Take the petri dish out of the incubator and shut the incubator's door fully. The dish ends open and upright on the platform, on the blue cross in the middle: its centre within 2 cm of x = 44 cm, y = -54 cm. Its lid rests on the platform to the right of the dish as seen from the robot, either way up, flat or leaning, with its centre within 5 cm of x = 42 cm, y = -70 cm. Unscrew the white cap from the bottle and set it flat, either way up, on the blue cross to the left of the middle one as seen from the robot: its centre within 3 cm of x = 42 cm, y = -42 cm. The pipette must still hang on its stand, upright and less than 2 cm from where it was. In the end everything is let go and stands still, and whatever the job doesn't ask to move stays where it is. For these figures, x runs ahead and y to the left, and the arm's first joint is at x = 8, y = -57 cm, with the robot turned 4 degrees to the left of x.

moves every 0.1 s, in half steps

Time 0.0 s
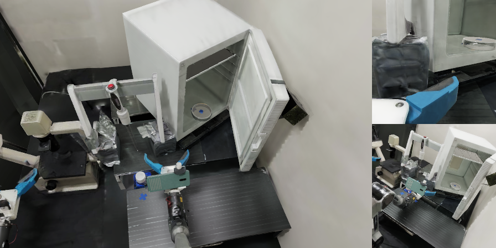C552 R488723390490498599599502510156

R515492491496504499465
R529486482490506500465
R564466467480514499481
R597448454473522499500
R620438470467528500500
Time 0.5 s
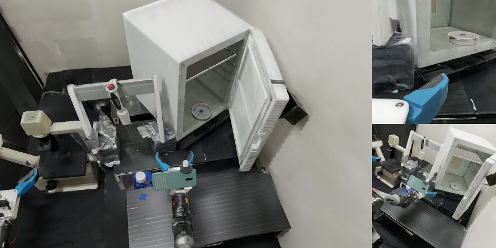C552 R499720385499511599600501501122

R634434489463532501500
R635442520462528503500
R633450539462524503500
R609460571469500501500
R585472595473480502500
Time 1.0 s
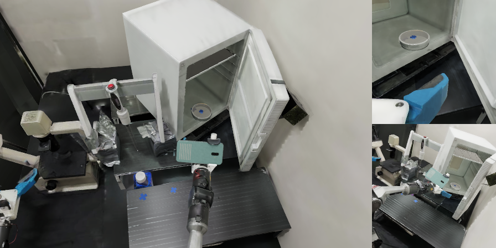C552 R526708392515535593599500484122

R537478624488456499500
R505480639501442498500
R479486636511444496500
R467486632514450498500
R469484600513466500500
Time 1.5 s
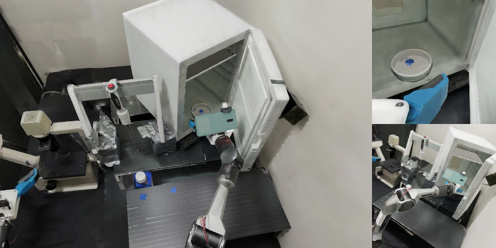C552 R529708422484535592599499517122

R477482571512478501500
R486480534509490502500
R490478513507494501500
R489478501504496501500
R490478500
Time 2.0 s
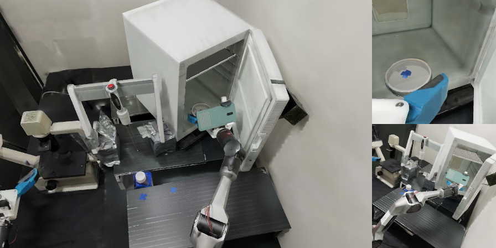C552 R528708429479532592597499522122

R491482498
R491484498
R491486498
R491486498
R491486498
R491486498
R491486498
R491486498
R491486498
R493488499
R496490499
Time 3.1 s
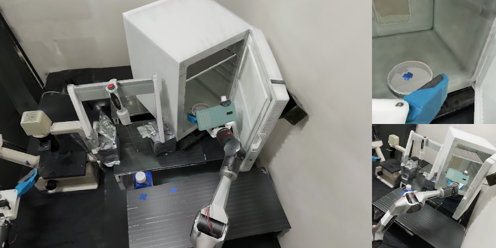C552 R527707428478531592597499523122

R497494500
R498496499
R498496499
R498496499
hold
R498496499
R498496499
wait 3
R499506507501500498495
R498516516501500498495
R499530527500500500492
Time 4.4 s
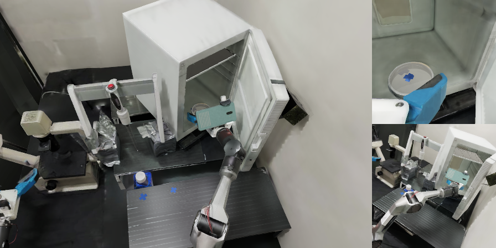C552 R527707429477531592597500524117

R501542537500502500492
R503538535500502500492
R503528528501504498492
R504512518502502497492
R504502511502502497492
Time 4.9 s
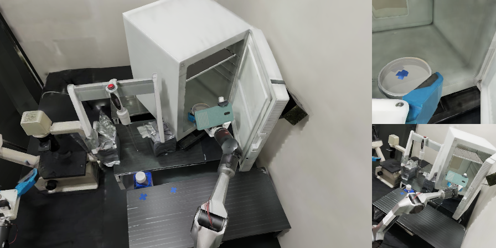C552 R526714434477532592597500524102

R505500507501502498492
R505500507501502498492
R505500507501502498492
R505502507501502498492
R503504505501502498492
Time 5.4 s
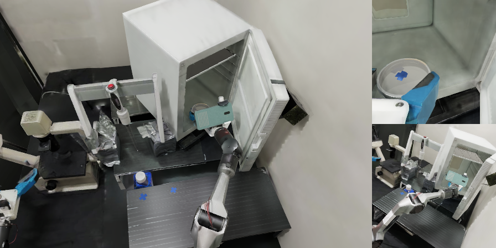C552 R526713434477531592597500524089

R505504504501502498492
R506494502500502500495
R504486501500502500495
R504474498500502500506
R504468495
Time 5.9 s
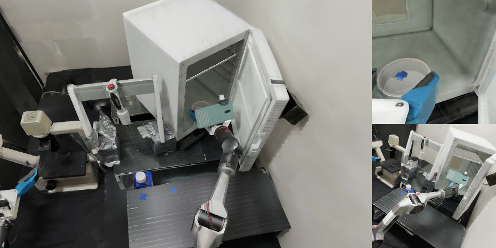C552 R526709434477530593597500524088

R504480495
R502496497
R506510499
R506512499
R504510501
R507510501
R506510499
R504510501
R506510502
R506510502
R507510501
R507508501
R506508502
R506508502
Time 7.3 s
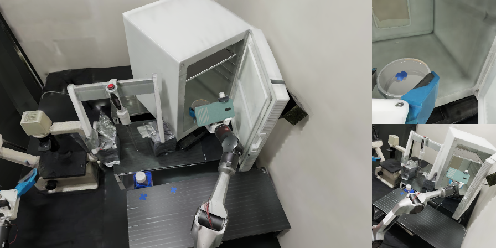C552 R526707434477530593597500524088

R506508499
R506508499
R504510501
R504510501
R506510499
R506510499
R507510501
R504510501
R506508499
R506510499
R504510501
R508510483
R510510465497504498500
R517508427497508498500
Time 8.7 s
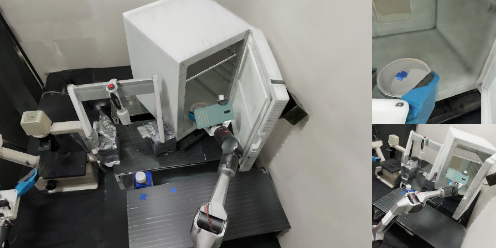C552 R525709430477533592597501524088

R527498399501512498500
R533496378504514498500
R536500370505516497500
R534512366502518497500
R531522364502520497500
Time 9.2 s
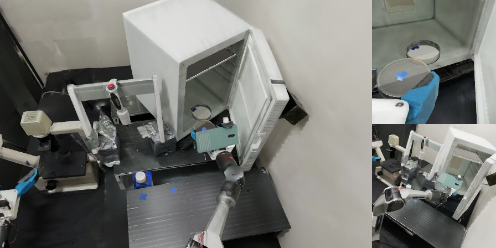C552 R528710403485532594599501516088

R528530364500522497500
R528536364500524497500
R527540366500526497500
R525544365500526497500
R524546366500526497500
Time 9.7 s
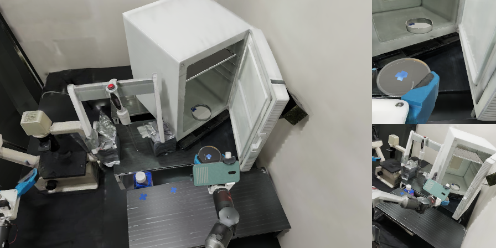C552 R532716374501531595600500499088

R524548366500524500500
R520552378500522500500
R512554392498518499500
R504558421498510499500
R499560443
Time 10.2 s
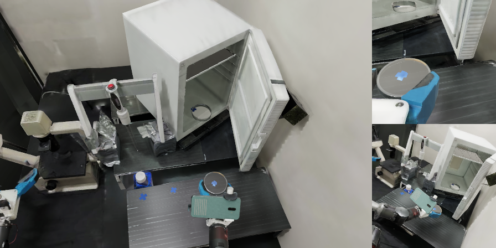C552 R536726351515531594599499484088

R496558466
R493550479
R494536488
R496526492
R495518496
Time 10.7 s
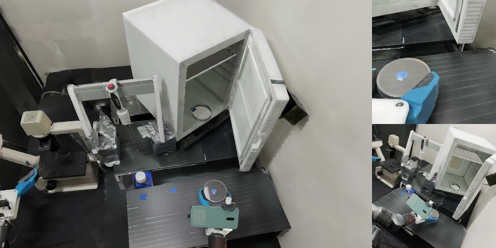C552 R537732347516531594599497484088

R494516498
R494514498
R494514498
R494514498
R494514498
R494514498
R493514499
R493514499
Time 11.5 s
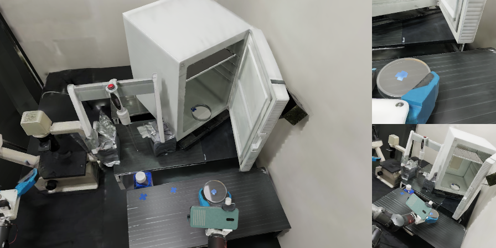C552 R536733347516530594599497485088

R494510498
R496508499
R496510499
R496510499
R496508499
R496508499
R496508499
R496508499
R496508499
R496508499
R496510499
R496510499
R496508499
R496508499
R496508499
R496506499
R497506500499500502534
R497506500499500502534
R498506499499500502520
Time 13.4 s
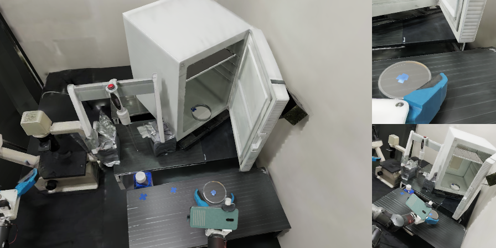C552 R536733347515530594599498485120

R498506499
R498506499
R498506499
R498504499
R497490500
R497478500
R497446513
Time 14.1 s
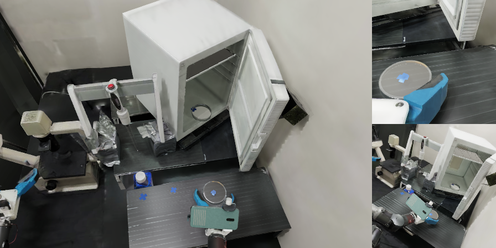C552 R536732347515531594599500485121

R499416524498496499500
R497414569500490497500
R494430607501484498500
R493448635500482497500
R497454646498482499500
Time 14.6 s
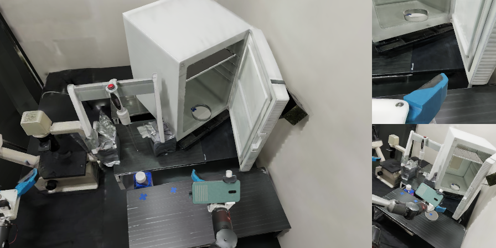C552 R533718366503532595600499497121

R497448648501482498500
R493444647503482500500
R491452643501482498500
R491458643501482498500
R490464642500482497500
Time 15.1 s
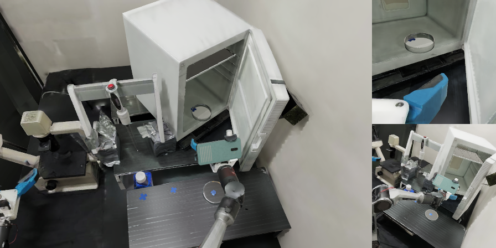C552 R532709398489531595599500511121

R485468638500482497500
R481478633501484498500
R481486628501488498500
R485492600500492500500
R489492575500494500500
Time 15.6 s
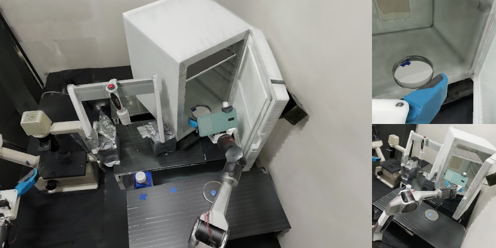C552 R528708424478531593597500523121

R493490541
R499488517
R501488506
R500486503
R500486503
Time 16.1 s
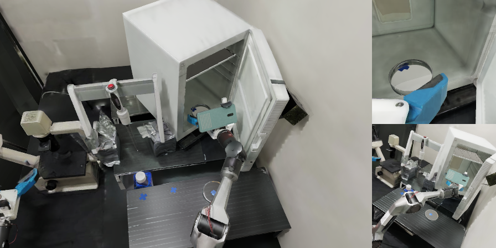C552 R527708428477531592597501524121

R502486501
R502486501
R502488501
R500488503
R500486503
R502488501
R503488502
R503486502
R502486501
R500488503
R502488501
R503488502
R503488502
R500488503
R502488501
R503488502
R503488502
R502488501
R502488501
R502488501
R500496510502502497495
R499502517502502497495
R502514530502502497492
R500522538502504497492
R503518535502504497492
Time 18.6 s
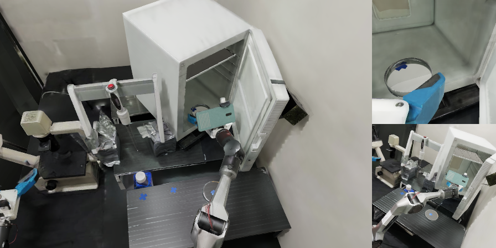C552 R526713431476532592597501524109

R503510528502504497492
R506498518504502495492
R509488512505504497492
R507488508505504497492
R508488506505504497492
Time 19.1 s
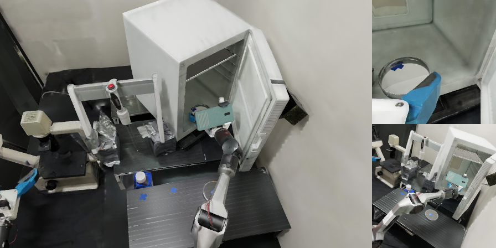C552 R526715434477532592597501524094

R506490505502502497492
R503490502501502498492
R503490502501502498492
R502490504501502498492
R503490502502502497492
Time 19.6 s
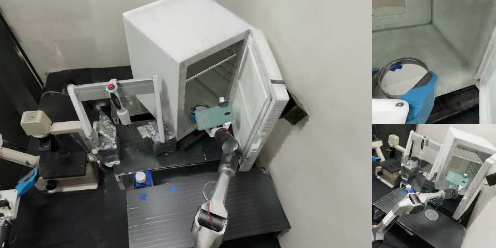C552 R527714434478532592597500523081

R500492503502500497492
R500492503502500497495
R500492503503502500495
R502482501503502500506
R501472498
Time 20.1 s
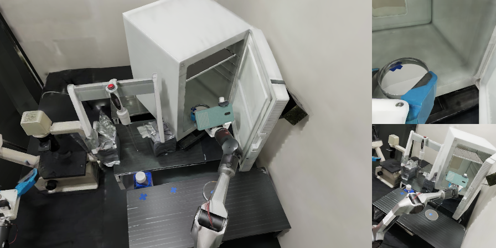C552 R527714434478532592597500523081

R501460496
R502448494
R501454496
R501470498
R500484500
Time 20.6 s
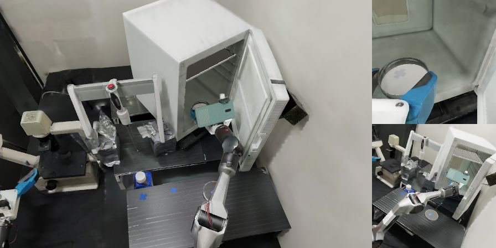C552 R526709433478531592597500524081

R502490501
R502488501
R502488501
R502488501
R502488501
R503488502
R502488501
R502488501
R502488501
R502488501
R502488501
R503488502
R504488501
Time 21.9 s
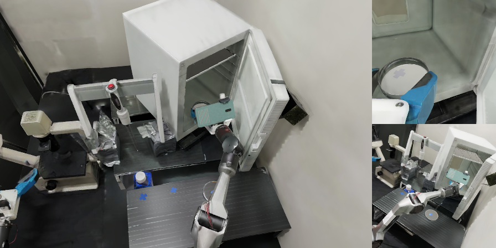C552 R527708433478532592597500523081

R503492500
R502496501
R502496501
R502496501
R502496501
R502496501
R502496501
R503496500
R503496500
R505498481
R506498464
R510500423501504498500
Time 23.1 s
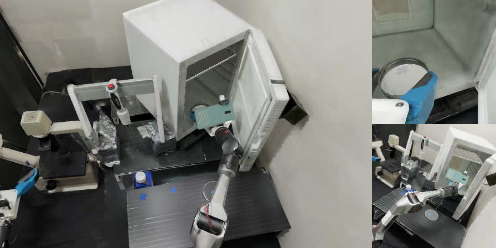C552 R526709429478533592597500523081

R519496392501508498500
R513498370503510500500
R504502363503508500500
R481512363
R464520365
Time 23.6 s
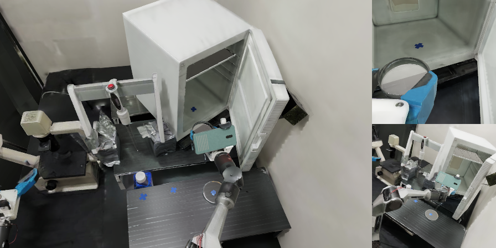C552 R525710401482533593598500519081

R448528372503498500500
R437532376503496500500
R431536381502494501500
R425538382502492501500
R424538384502492501500
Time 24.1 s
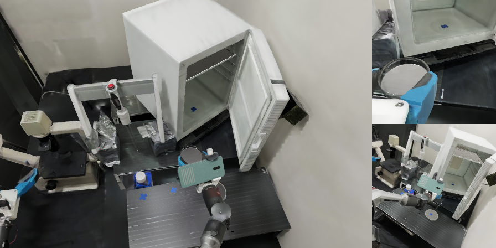C552 R512716375481532593598498521081

R418538382500490503500
R422540390500490503500
R427544399500492503500
R444552423499494502500
R457560441499494502500
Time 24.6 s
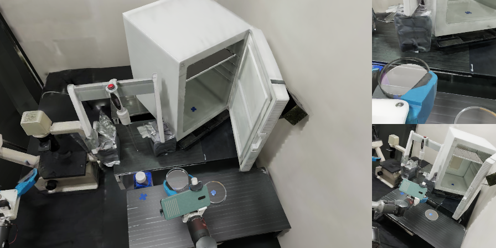C552 R499725355478532592597498524081

R473556463
R477550477
R487532487
R489522491
R491510495
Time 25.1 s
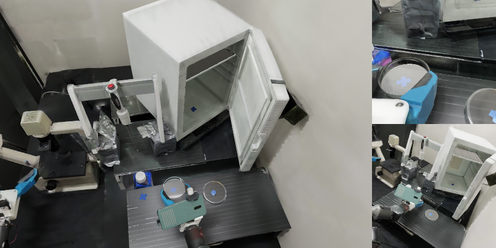C552 R497733351477532592597498525081

R491506495
R491506495
R491506495
R491506495
R491506495
R491506495
R491506495
R491506495
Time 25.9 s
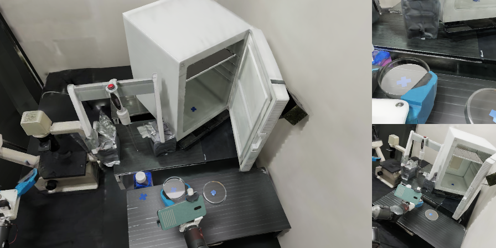C552 R497733351477531592597498525081

R492506497
R492506497
R492506497
R492506497
R492506497
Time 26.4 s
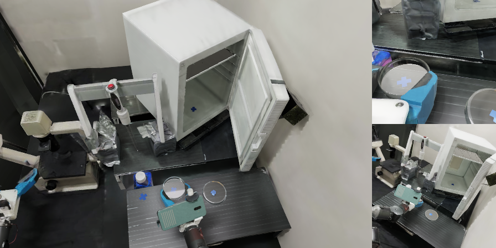C552 R496733351476531592597498525081

R492506497
R495504496
R497504498
R497504498
R498504499
R498504499
R498504499
R498504499
R498504499
R498504499
R498504499
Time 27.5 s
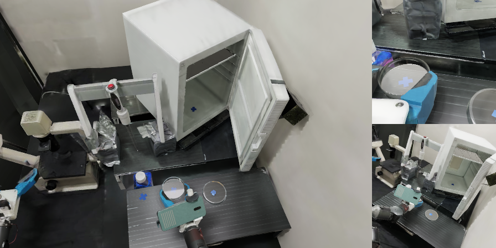C552 R496733351476531592597499526081

R498504499499500502523
R498504499499500502523
R498502499500500500512
hold
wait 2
R500488497
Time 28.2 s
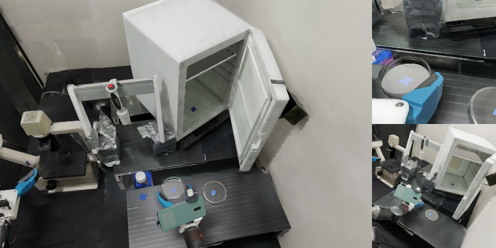C552 R496733350476531592597499526103

R500476497
R502444494
R508414493
R545406492500510500500
R580414489497518500500
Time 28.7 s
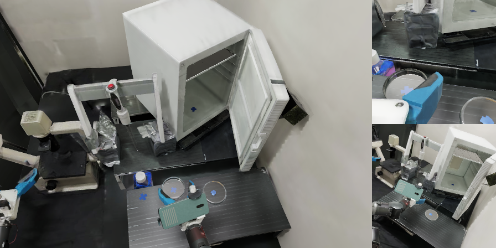C552 R500722349478531592597499524103

R617440491496528499500
R637458491496534499500
R649470493496536499500
R655476495494538501500
R657476494494538501500
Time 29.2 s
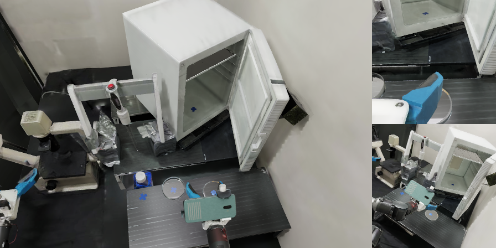C552 R527714347501534594600499500103

R659476496494538501500
R659474496496538499500
R660474494496540499500
R635478494497534500500
R607482493498528499500
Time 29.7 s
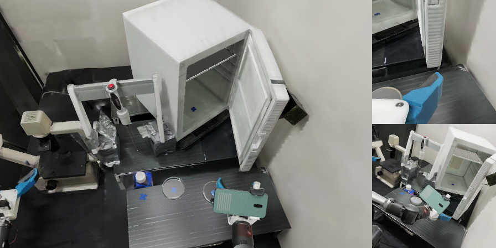C552 R555711347521537590597500478103

R565486495498518499500
R539490495498510499500
R525490497500506497500
R520490498
R517490498
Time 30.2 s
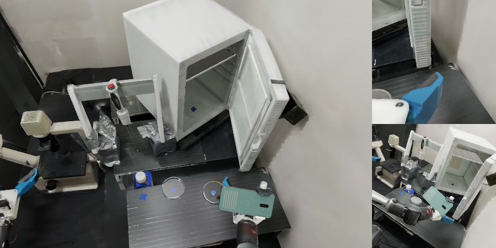C552 R559711346524538589597500474103

R517490498
R517490498
R518490499
R517490498
R516492500
R514494498
R514494498
R514494498
R514494498
R514494498
R514494498
R514494498
R511496499
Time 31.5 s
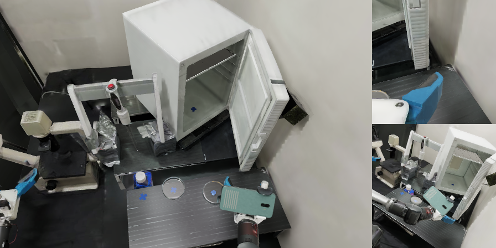C552 R560710346525538589596499473103

R508498499
R504500498
R503500500
hold
hold
R511498506502500501460
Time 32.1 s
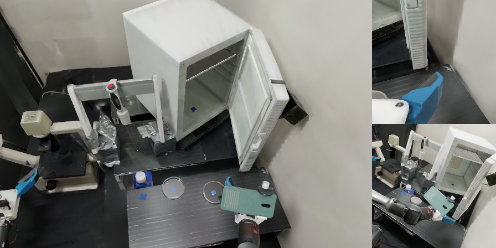C552 R561710346526538589596499472095

R521498512502500501460
R543498523500498500460
R558494533501498498460
R569492542501496498460
R571490546503494500462
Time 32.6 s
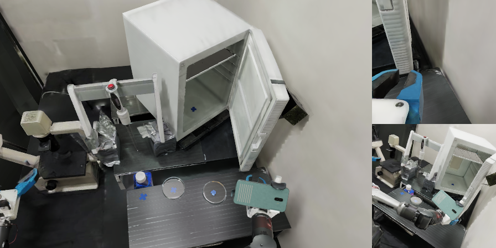C552 R573711351525539588596499473012

R568490549504494498478
R563490552504492498500
R545490566504492498500
R530490582503494500500
R506490596503494500500
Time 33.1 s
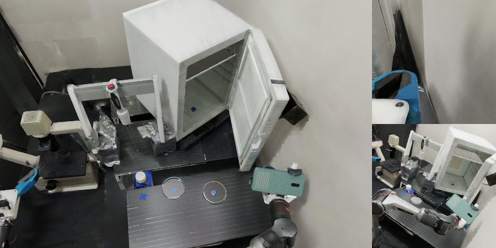C552 R586710364523538590597499476000

R495490600
R465494574502496501500
R442496548502494501500
R419498522500492500500
R403498510500490500500
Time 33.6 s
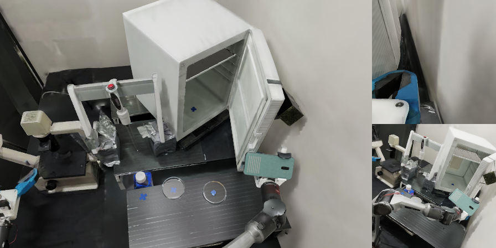C552 R578710376520538590598499479000

R382496511500486500500
R372496514500482500500
R366498521500480500500
R364498527502478501500
R365498536502478501500
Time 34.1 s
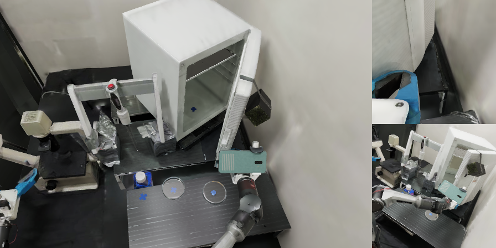C552 R554710381509538592600499491000

R368498541500478500500
R377498546499478502500
R386498548499480502500
R402494550502482501500
R415494550503484500500
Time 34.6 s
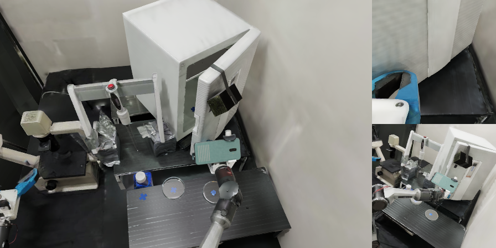C552 R530710391495538592600499506000

R430496547501486498500
R439496541500488500500
R450494537500490500500
R456496534500492500500
R466496527502494501500
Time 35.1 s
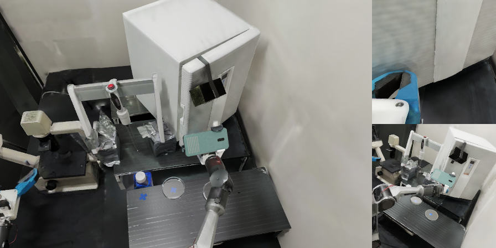C552 R520710399488538592599499514000

R472496519502494501500
R483496509
R485494506
R483494505
R483494505
R489490491
R496488479
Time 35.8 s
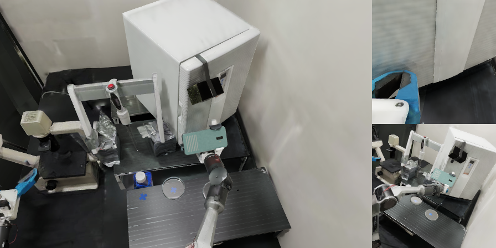C552 R519710400487538591599499514000

R508484451
R517480424
R521482425
R516486438
R503492461
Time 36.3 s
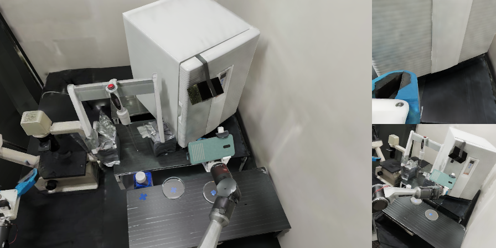C552 R524707390486537592599499515000

R496498476
R493500487
R493500489
R493500489
R493500489
R493500489
R493498489
R493498489
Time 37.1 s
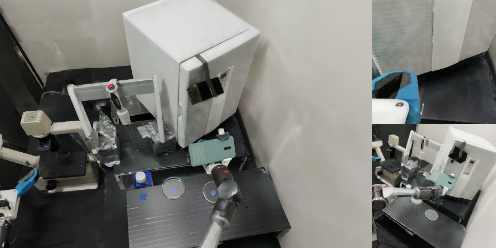C552 R523707388486538592599500515000

R495498493
R497498495
R497498495
R497498495
R497498495
R497498495
R497500495
R497498495
R498500496
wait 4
R479504488496502499540
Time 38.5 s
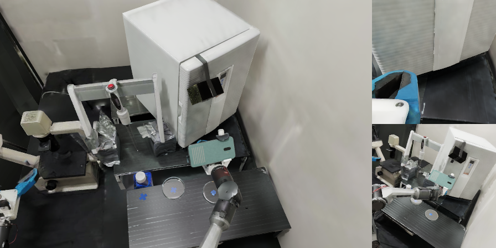C552 R523707388485538592599500516006

R462506480491504498540
R422514464481510498540
R393522449473516499540
R377526439469520501530
R421518458479518501513
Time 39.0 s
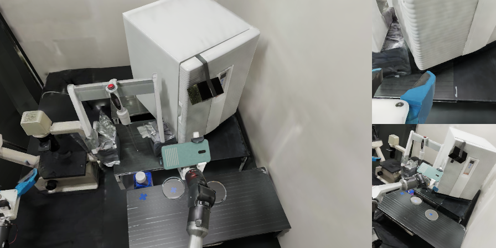C552 R502711377490552585599501511074

R423516459480518499500
R406514454477518497500
R381516441473518499500
R385520442476518499500
R393532449477514497500
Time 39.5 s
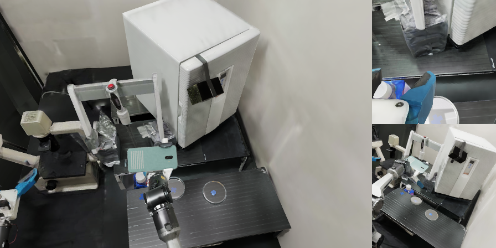C552 R478715365498568574600501502075

R404542457480506497500
R412546463482500496500
R431536474488496499500
R448526485493496499500
R471510498
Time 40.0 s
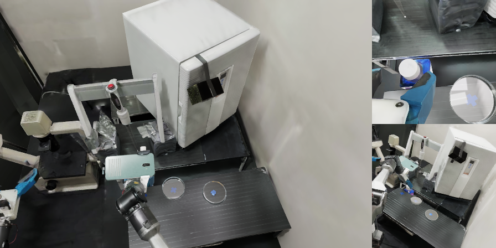C552 R463724356497576565600500504075

R485502506
R493498509
R495496509
R497494510
R497494510
R497494510
R494494511
R494494511
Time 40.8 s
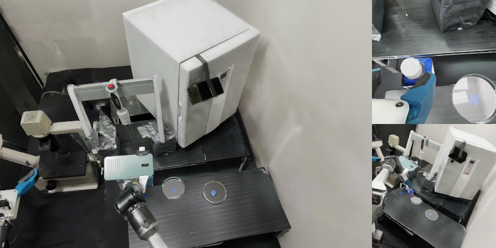C552 R462724356497576564600501503075

R495496509
R498496509
R498496509
R498496509
R499496507
R499496507
R499498507
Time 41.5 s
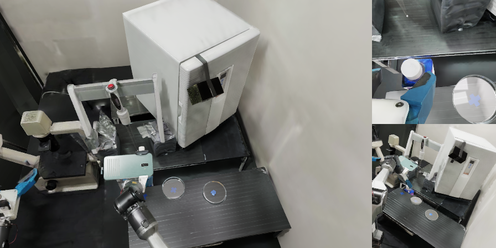C552 R462724356498576565600500503075

R498498506
R498498506
R498498506
R498496506
R498496506
R499498504
R499498504
R499498504
hold
R501506508
R499514514498502499500
R499522520
R500526523
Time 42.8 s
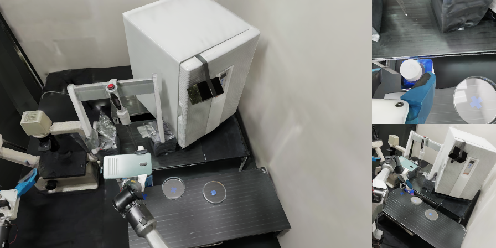C552 R462726358499577564600499503075

R501520521500504500500
R502520517
R503522515
R505520517
R506520515497502500500
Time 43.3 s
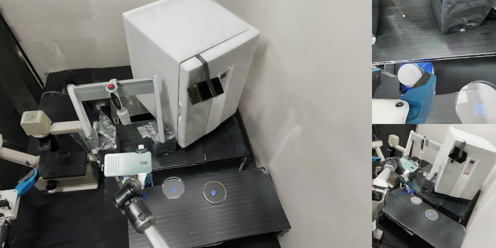C552 R461729361499577564600500501075

R506522515
R504516511
R498510506
R499506502
R499506502
R499506502
R497506500
R497506500
R497506500
R497506500
R497506500
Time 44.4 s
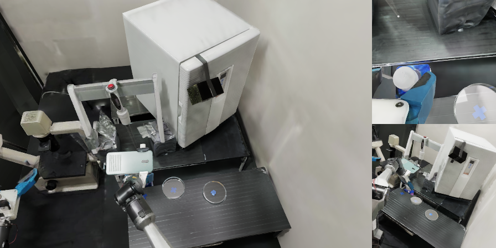C552 R462731363500577563600500500075

R500506500
R501506498
R501506498
hold
hold
hold
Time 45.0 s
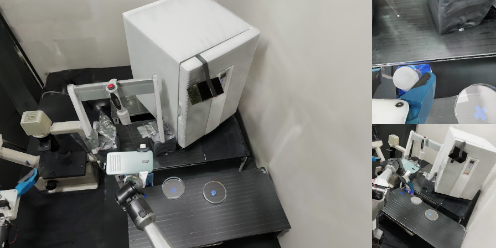C552 R462731363500578563600500500075

R503502500500500500460
R503502500500502500460
R502500501500502500473
R502498501500500500492
R500498500501492498495
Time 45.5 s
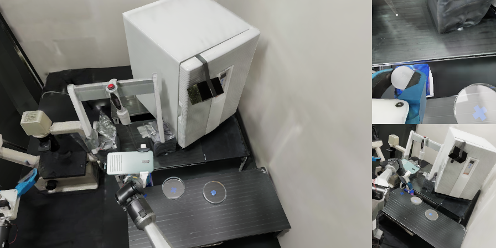C552 R462732363500578563600500500037

R498498499501484498495
R496498499501468498495
R494496498501454498506
R492496497502444497500
R492496497502440497500
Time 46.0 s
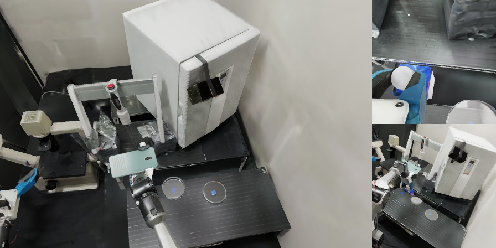C552 R462732363484578560597500525037

R491496495502440497500
R492496494502440497500
R492498494502442497500
R493498492501440496500
R492498491500442497500
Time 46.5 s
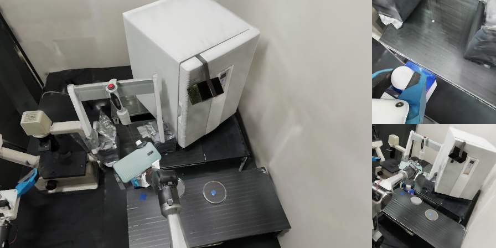C552 R461732363462578550579499562037

R493498489500442497500
R495498491501454498500
R495498491501464498500
R496498492500480500500
R498498493500490500500
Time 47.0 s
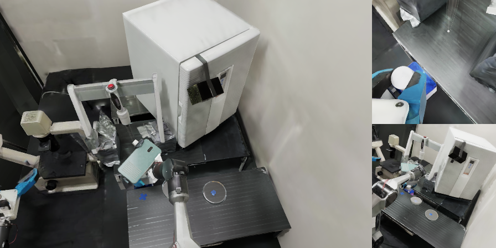C552 R461732362451578539561499579037

R498498493
R498498493
R498498493
R498498493
R499498494
R499498494
R498498496
R498498496
R498498496
R499498494
R499498494
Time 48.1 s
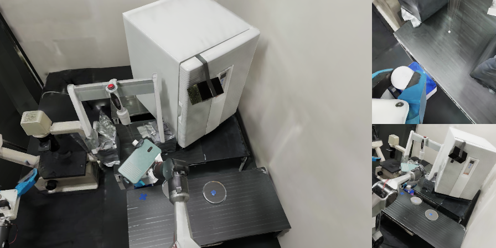C552 R461732362450578539560498580037

R498498496
R498498496
hold
hold
R498500496
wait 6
R500498497498498499539
R498498499498498499539
R499498502500500500525
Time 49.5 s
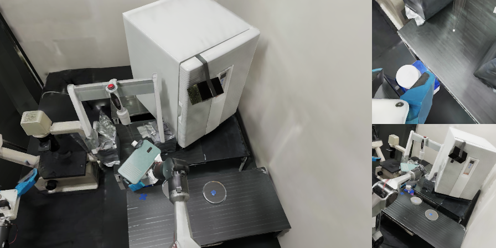C552 R461732360450578537559500581071

R501498508502502501505
R501500511
R501500511
R501500511
R503498510503514500500
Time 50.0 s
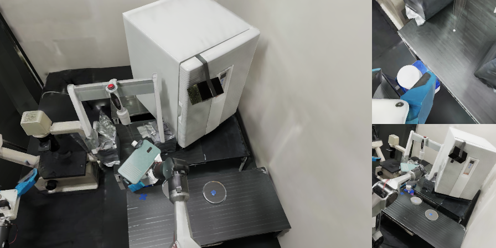C552 R461732360450578536559500581075

R503498512503526500500
R504498514502546501500
R506496512504558501500
R509496512504566501500
R512494514504568501500
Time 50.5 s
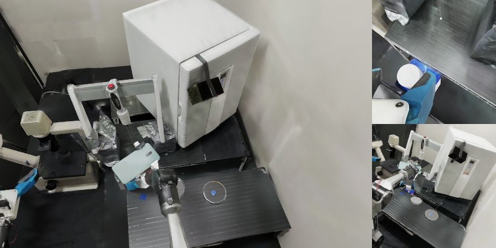C552 R460733360465579550582500558075

R512492517506568502500
R512492517506568502500
R510490516506568502500
R512490514506568502500
R510490513506556502500
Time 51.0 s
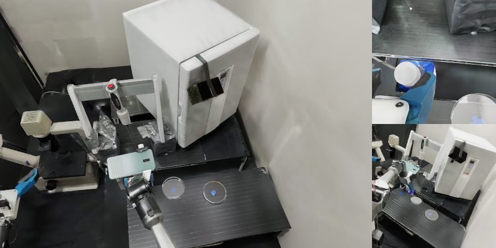C552 R461733361491579560599500515075

R510490513506542502500
R506490512506524499500
R504490511506510499500
R500490510506504499500
R497490510
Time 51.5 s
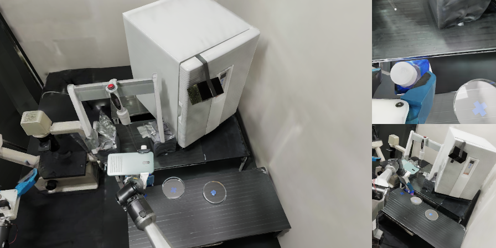C552 R462733361500579561600500500075

R497490510
R497492510
R497492510
R498490509
R498492509
R497492510
R497490510
R497490510
R498492509
R498492509
R497492510
R497490510
R497490510
R498492509
R498492509
R497490510
R497492510
R498490509
R498490509
R497490510
R497492510
R499490512506498499460
R497490513506500499460
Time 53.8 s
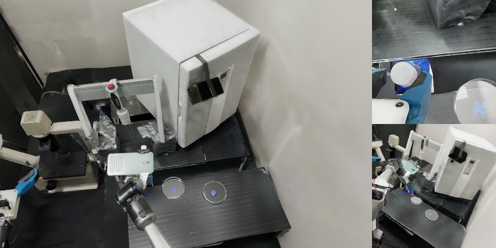C552 R462733361500579561600500500050

R497490513506498499473
R496490512506498499492
R494490511506492499495
R493490509506484499495
R493492509506470499495
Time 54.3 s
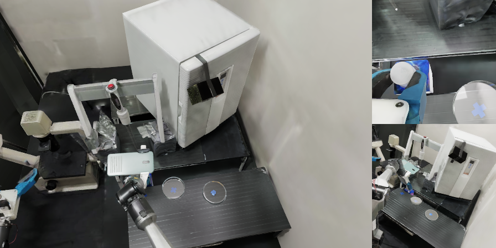C552 R463733361498579561600499504038

R492494507506458499505
R491494505507450501500
R490496503507448501500
R492496501506448499500
R493498499507450498500
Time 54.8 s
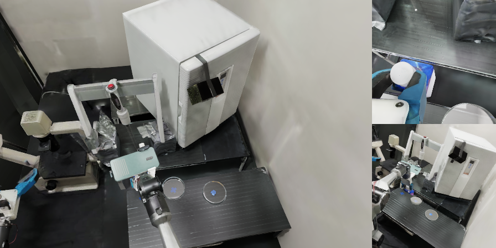C552 R462733361478579557593500536038

R493498499506450499500
R493498499504448498500
R492498497503448500500
R492498497501448498500
R492498497501450498500
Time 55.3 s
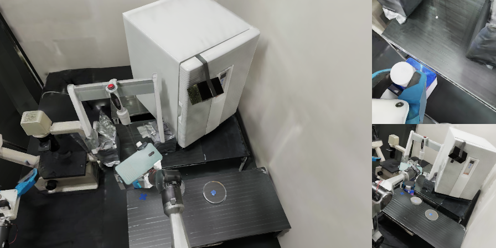C552 R462733361459578547575499566038

R494498495501452498500
R494498495503462500500
R494498495503470500500
R494498495502482501500
R494498495500490500500
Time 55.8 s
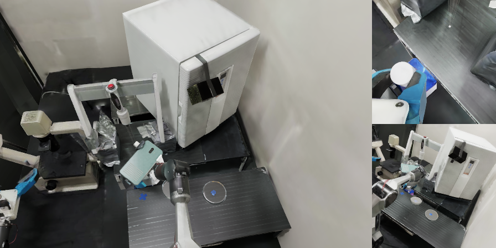C552 R462733361450578538560498580038

R495498496
R495500496
R495500496
R495500496
R495500496
R495500496
R495500496
R495500496
R495500496
R495500496
R496500499
hold
R498500499499500502540
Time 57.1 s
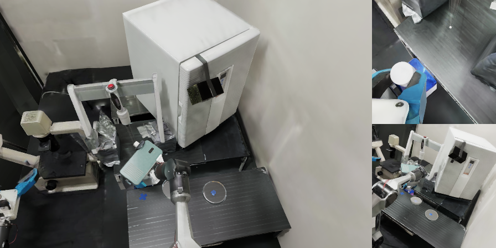C552 R462733361450578537559499581045

R498498499499500502540
R499498502502500501540
R499498507503502500520
R501498508503502500507
R503498510
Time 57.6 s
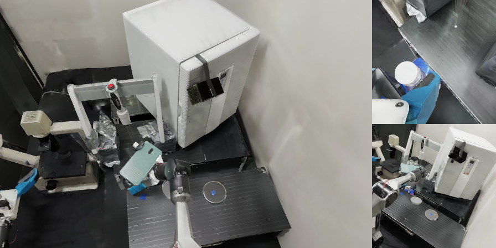C552 R461733359449578535558500582091

R503498510
R503498510
R503498510
R503498510
R501496508503506500500
R501496508503510500500
R503494510503522500500
R504494508503532500500
R507494508503542500500
R507492511503546500500
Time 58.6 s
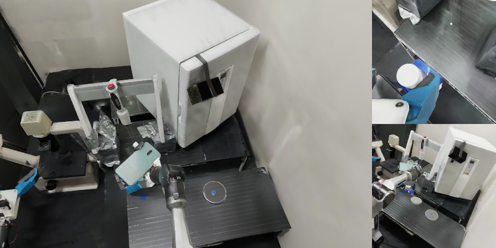C552 R460732359455578543570501572091

R509492512503548500500
R507492513504550501500
R510492513504550501500
R510492516504550501500
R512492517504548501500
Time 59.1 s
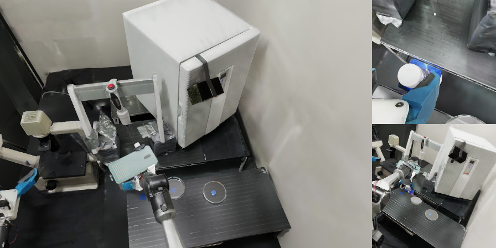C552 R459732360471579554589501546091

R513492516506548499500
R513492516506548499500
R513492516507548501500
R513494516506546502500
R514496514504544501500
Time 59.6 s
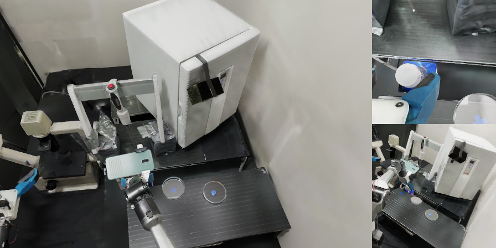C552 R460732361489579561598500518091

R513498513503536500500
R511494511504528501500
R509492512506516499500
R506492512506508499500
R504490511
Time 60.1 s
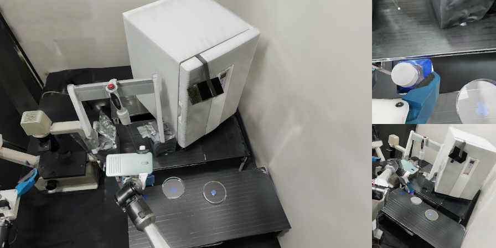C552 R461733361499579561600500501091

R504490511
R503490512
R503490512
R503492510
R503492510
R504492511
R504492511
R504492511
R503492510
R503492510
R503492510
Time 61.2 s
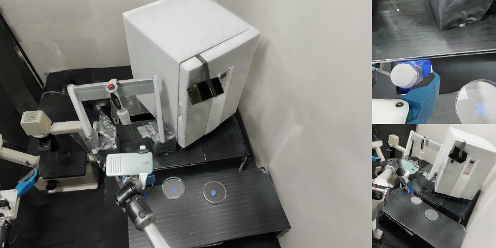C552 R462733361500579562600500500091

R501494508
R499494507
R499494507
R501494508
R501494508
R499494507
R499494507
R499494507
R501494508
R501494508
R501494508
R499494507503498500460
R498494506503498500460
R498494506503498500460
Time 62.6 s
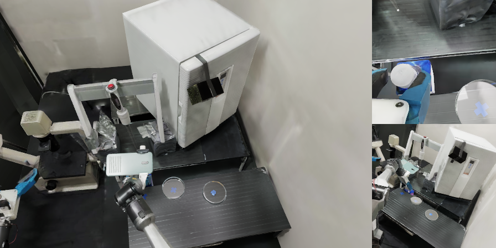C552 R462733361500579562600500500050

R498494506503498500476
R498494506503498500489
R495494506503498500492
R495494506503492500492
R495494506503486500492
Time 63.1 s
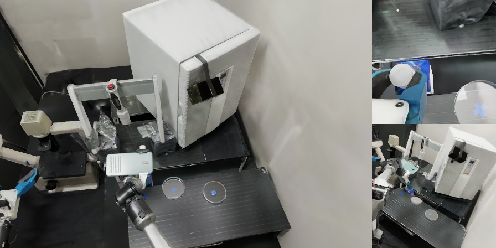C552 R462733361500579562600498502041

R493494505504472501490
R490496503503462502490
R490496500504454501490
R490496500504450501490
R490498500504450501490
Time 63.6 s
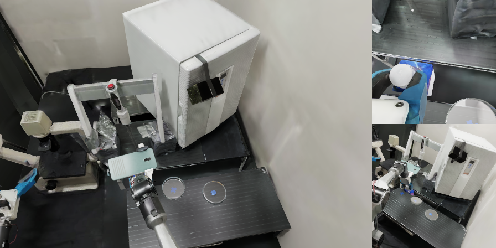C552 R462733361484579559596499528041

R491498498504450501490
R492500497504450501490
R491502495503450500490
R492504494501452498490
R492504494500454500490
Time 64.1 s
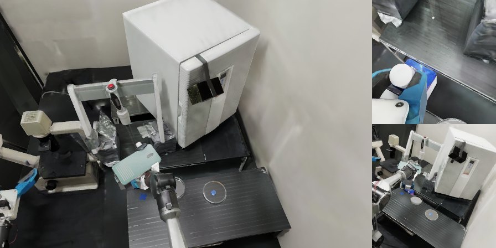C552 R462731361465578552581498558041

R492506494500462500490
R492508494497470500490
R492510494497482500490
R494510495497490500490
R494506495
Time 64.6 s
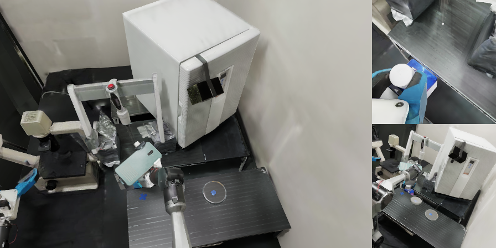C552 R462731361457577547572497570041

R494504495
R494498495
R494494495
R495490496
R495488496
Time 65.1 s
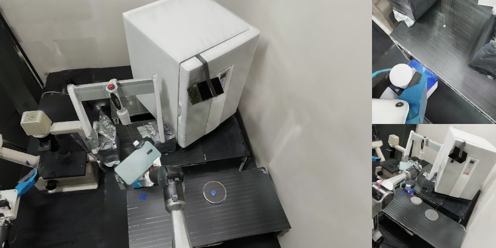C552 R461730361457578546571498571041

R497492495
R498496496
R498498496
R497498498
R497498498
R497498498
R497500498
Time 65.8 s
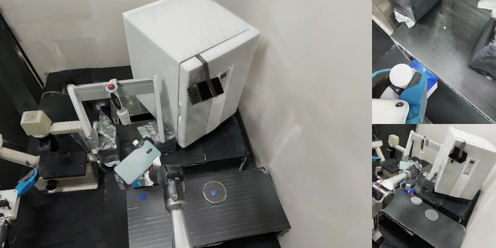C552 R461729361457578545571498571041

R498500496
R498500496
R497500498
R497500498
R498500496
R498500496
R498500496
R497500498
R497498498
R498500496
R497500498
R497500498
R497498498
R497500498
R497500498
R497500498
R497500498
R497500498
R497490498500506503490
R497482498502512504490
R505460491507528508490
R505440484511538509490
R518466445508526506490
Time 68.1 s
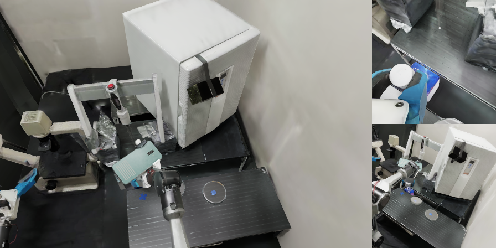C552 R462725360461576552579499561041

R534498412502512501490
R538534420498500496490
R533550439498498493490
R521550471498496493490
R511542493
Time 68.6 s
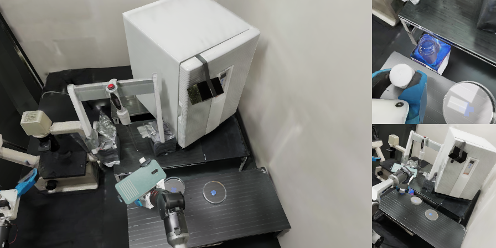C552 R466731343463579550581501558041

R507524508
R504514511506500499490
R503504510
R504498508
R503500505
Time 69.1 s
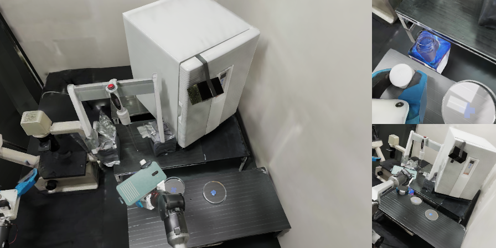C552 R466734344464579550581500558041

R503500505
R503500505
R503500505
R503500505
R503500505
R505500504
R503500502
hold
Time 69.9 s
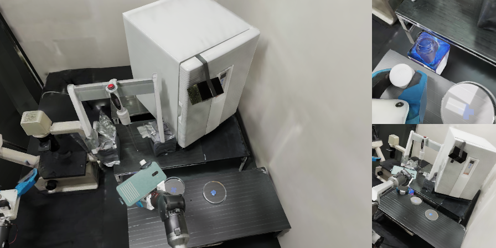C552 R466734344463578551581499559041

hold
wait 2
R503500500500502500532
R503500500500502500532
R503500500498502499520
hold
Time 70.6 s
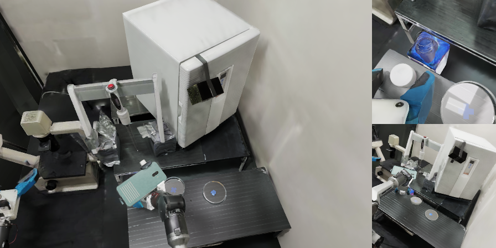C552 R467734344464578551581499559071

hold
hold
hold
R502488497
R504480495
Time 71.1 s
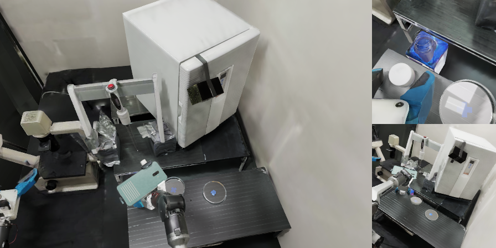C552 R467733345464578551582499558071

R511456483502500501500
R517436472505500504500
R530420455514506508500
R537412443522510515500
R528430448519510515500
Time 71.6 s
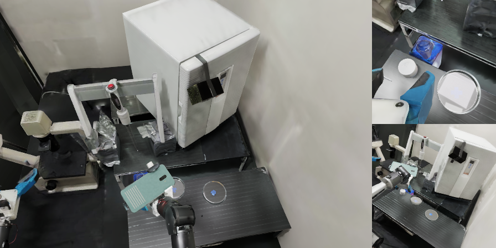C552 R473719338464572560584497554071

R518454455513506513500
R505482474507502508500
R500496484
R493502492
R494502495
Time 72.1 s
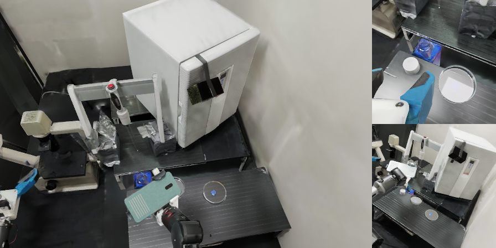C552 R475715334463567564586498551071

R494502495
R494502495
R494502495
R494502495
R495502496
R497502498
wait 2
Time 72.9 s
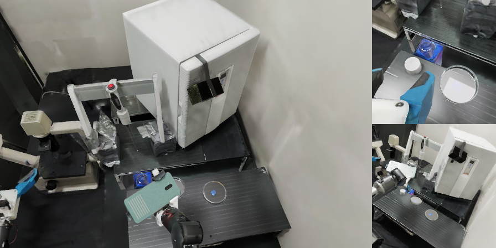C552 R475715334462567564585499552071

hold
hold
hold
hold
hold
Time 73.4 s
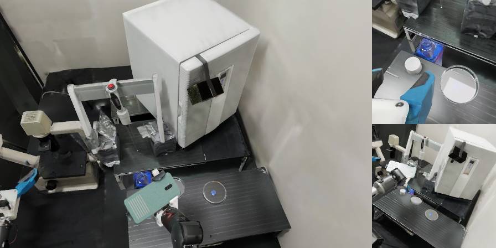C552 R475715334462567564585499552071

hold
hold
hold
hold
hold
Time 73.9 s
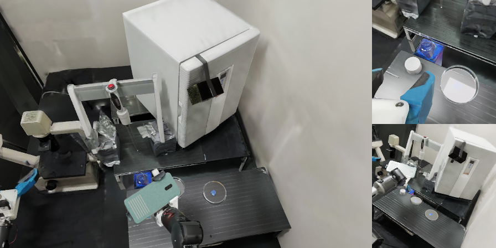C552 R475715334462567564585499552071

done
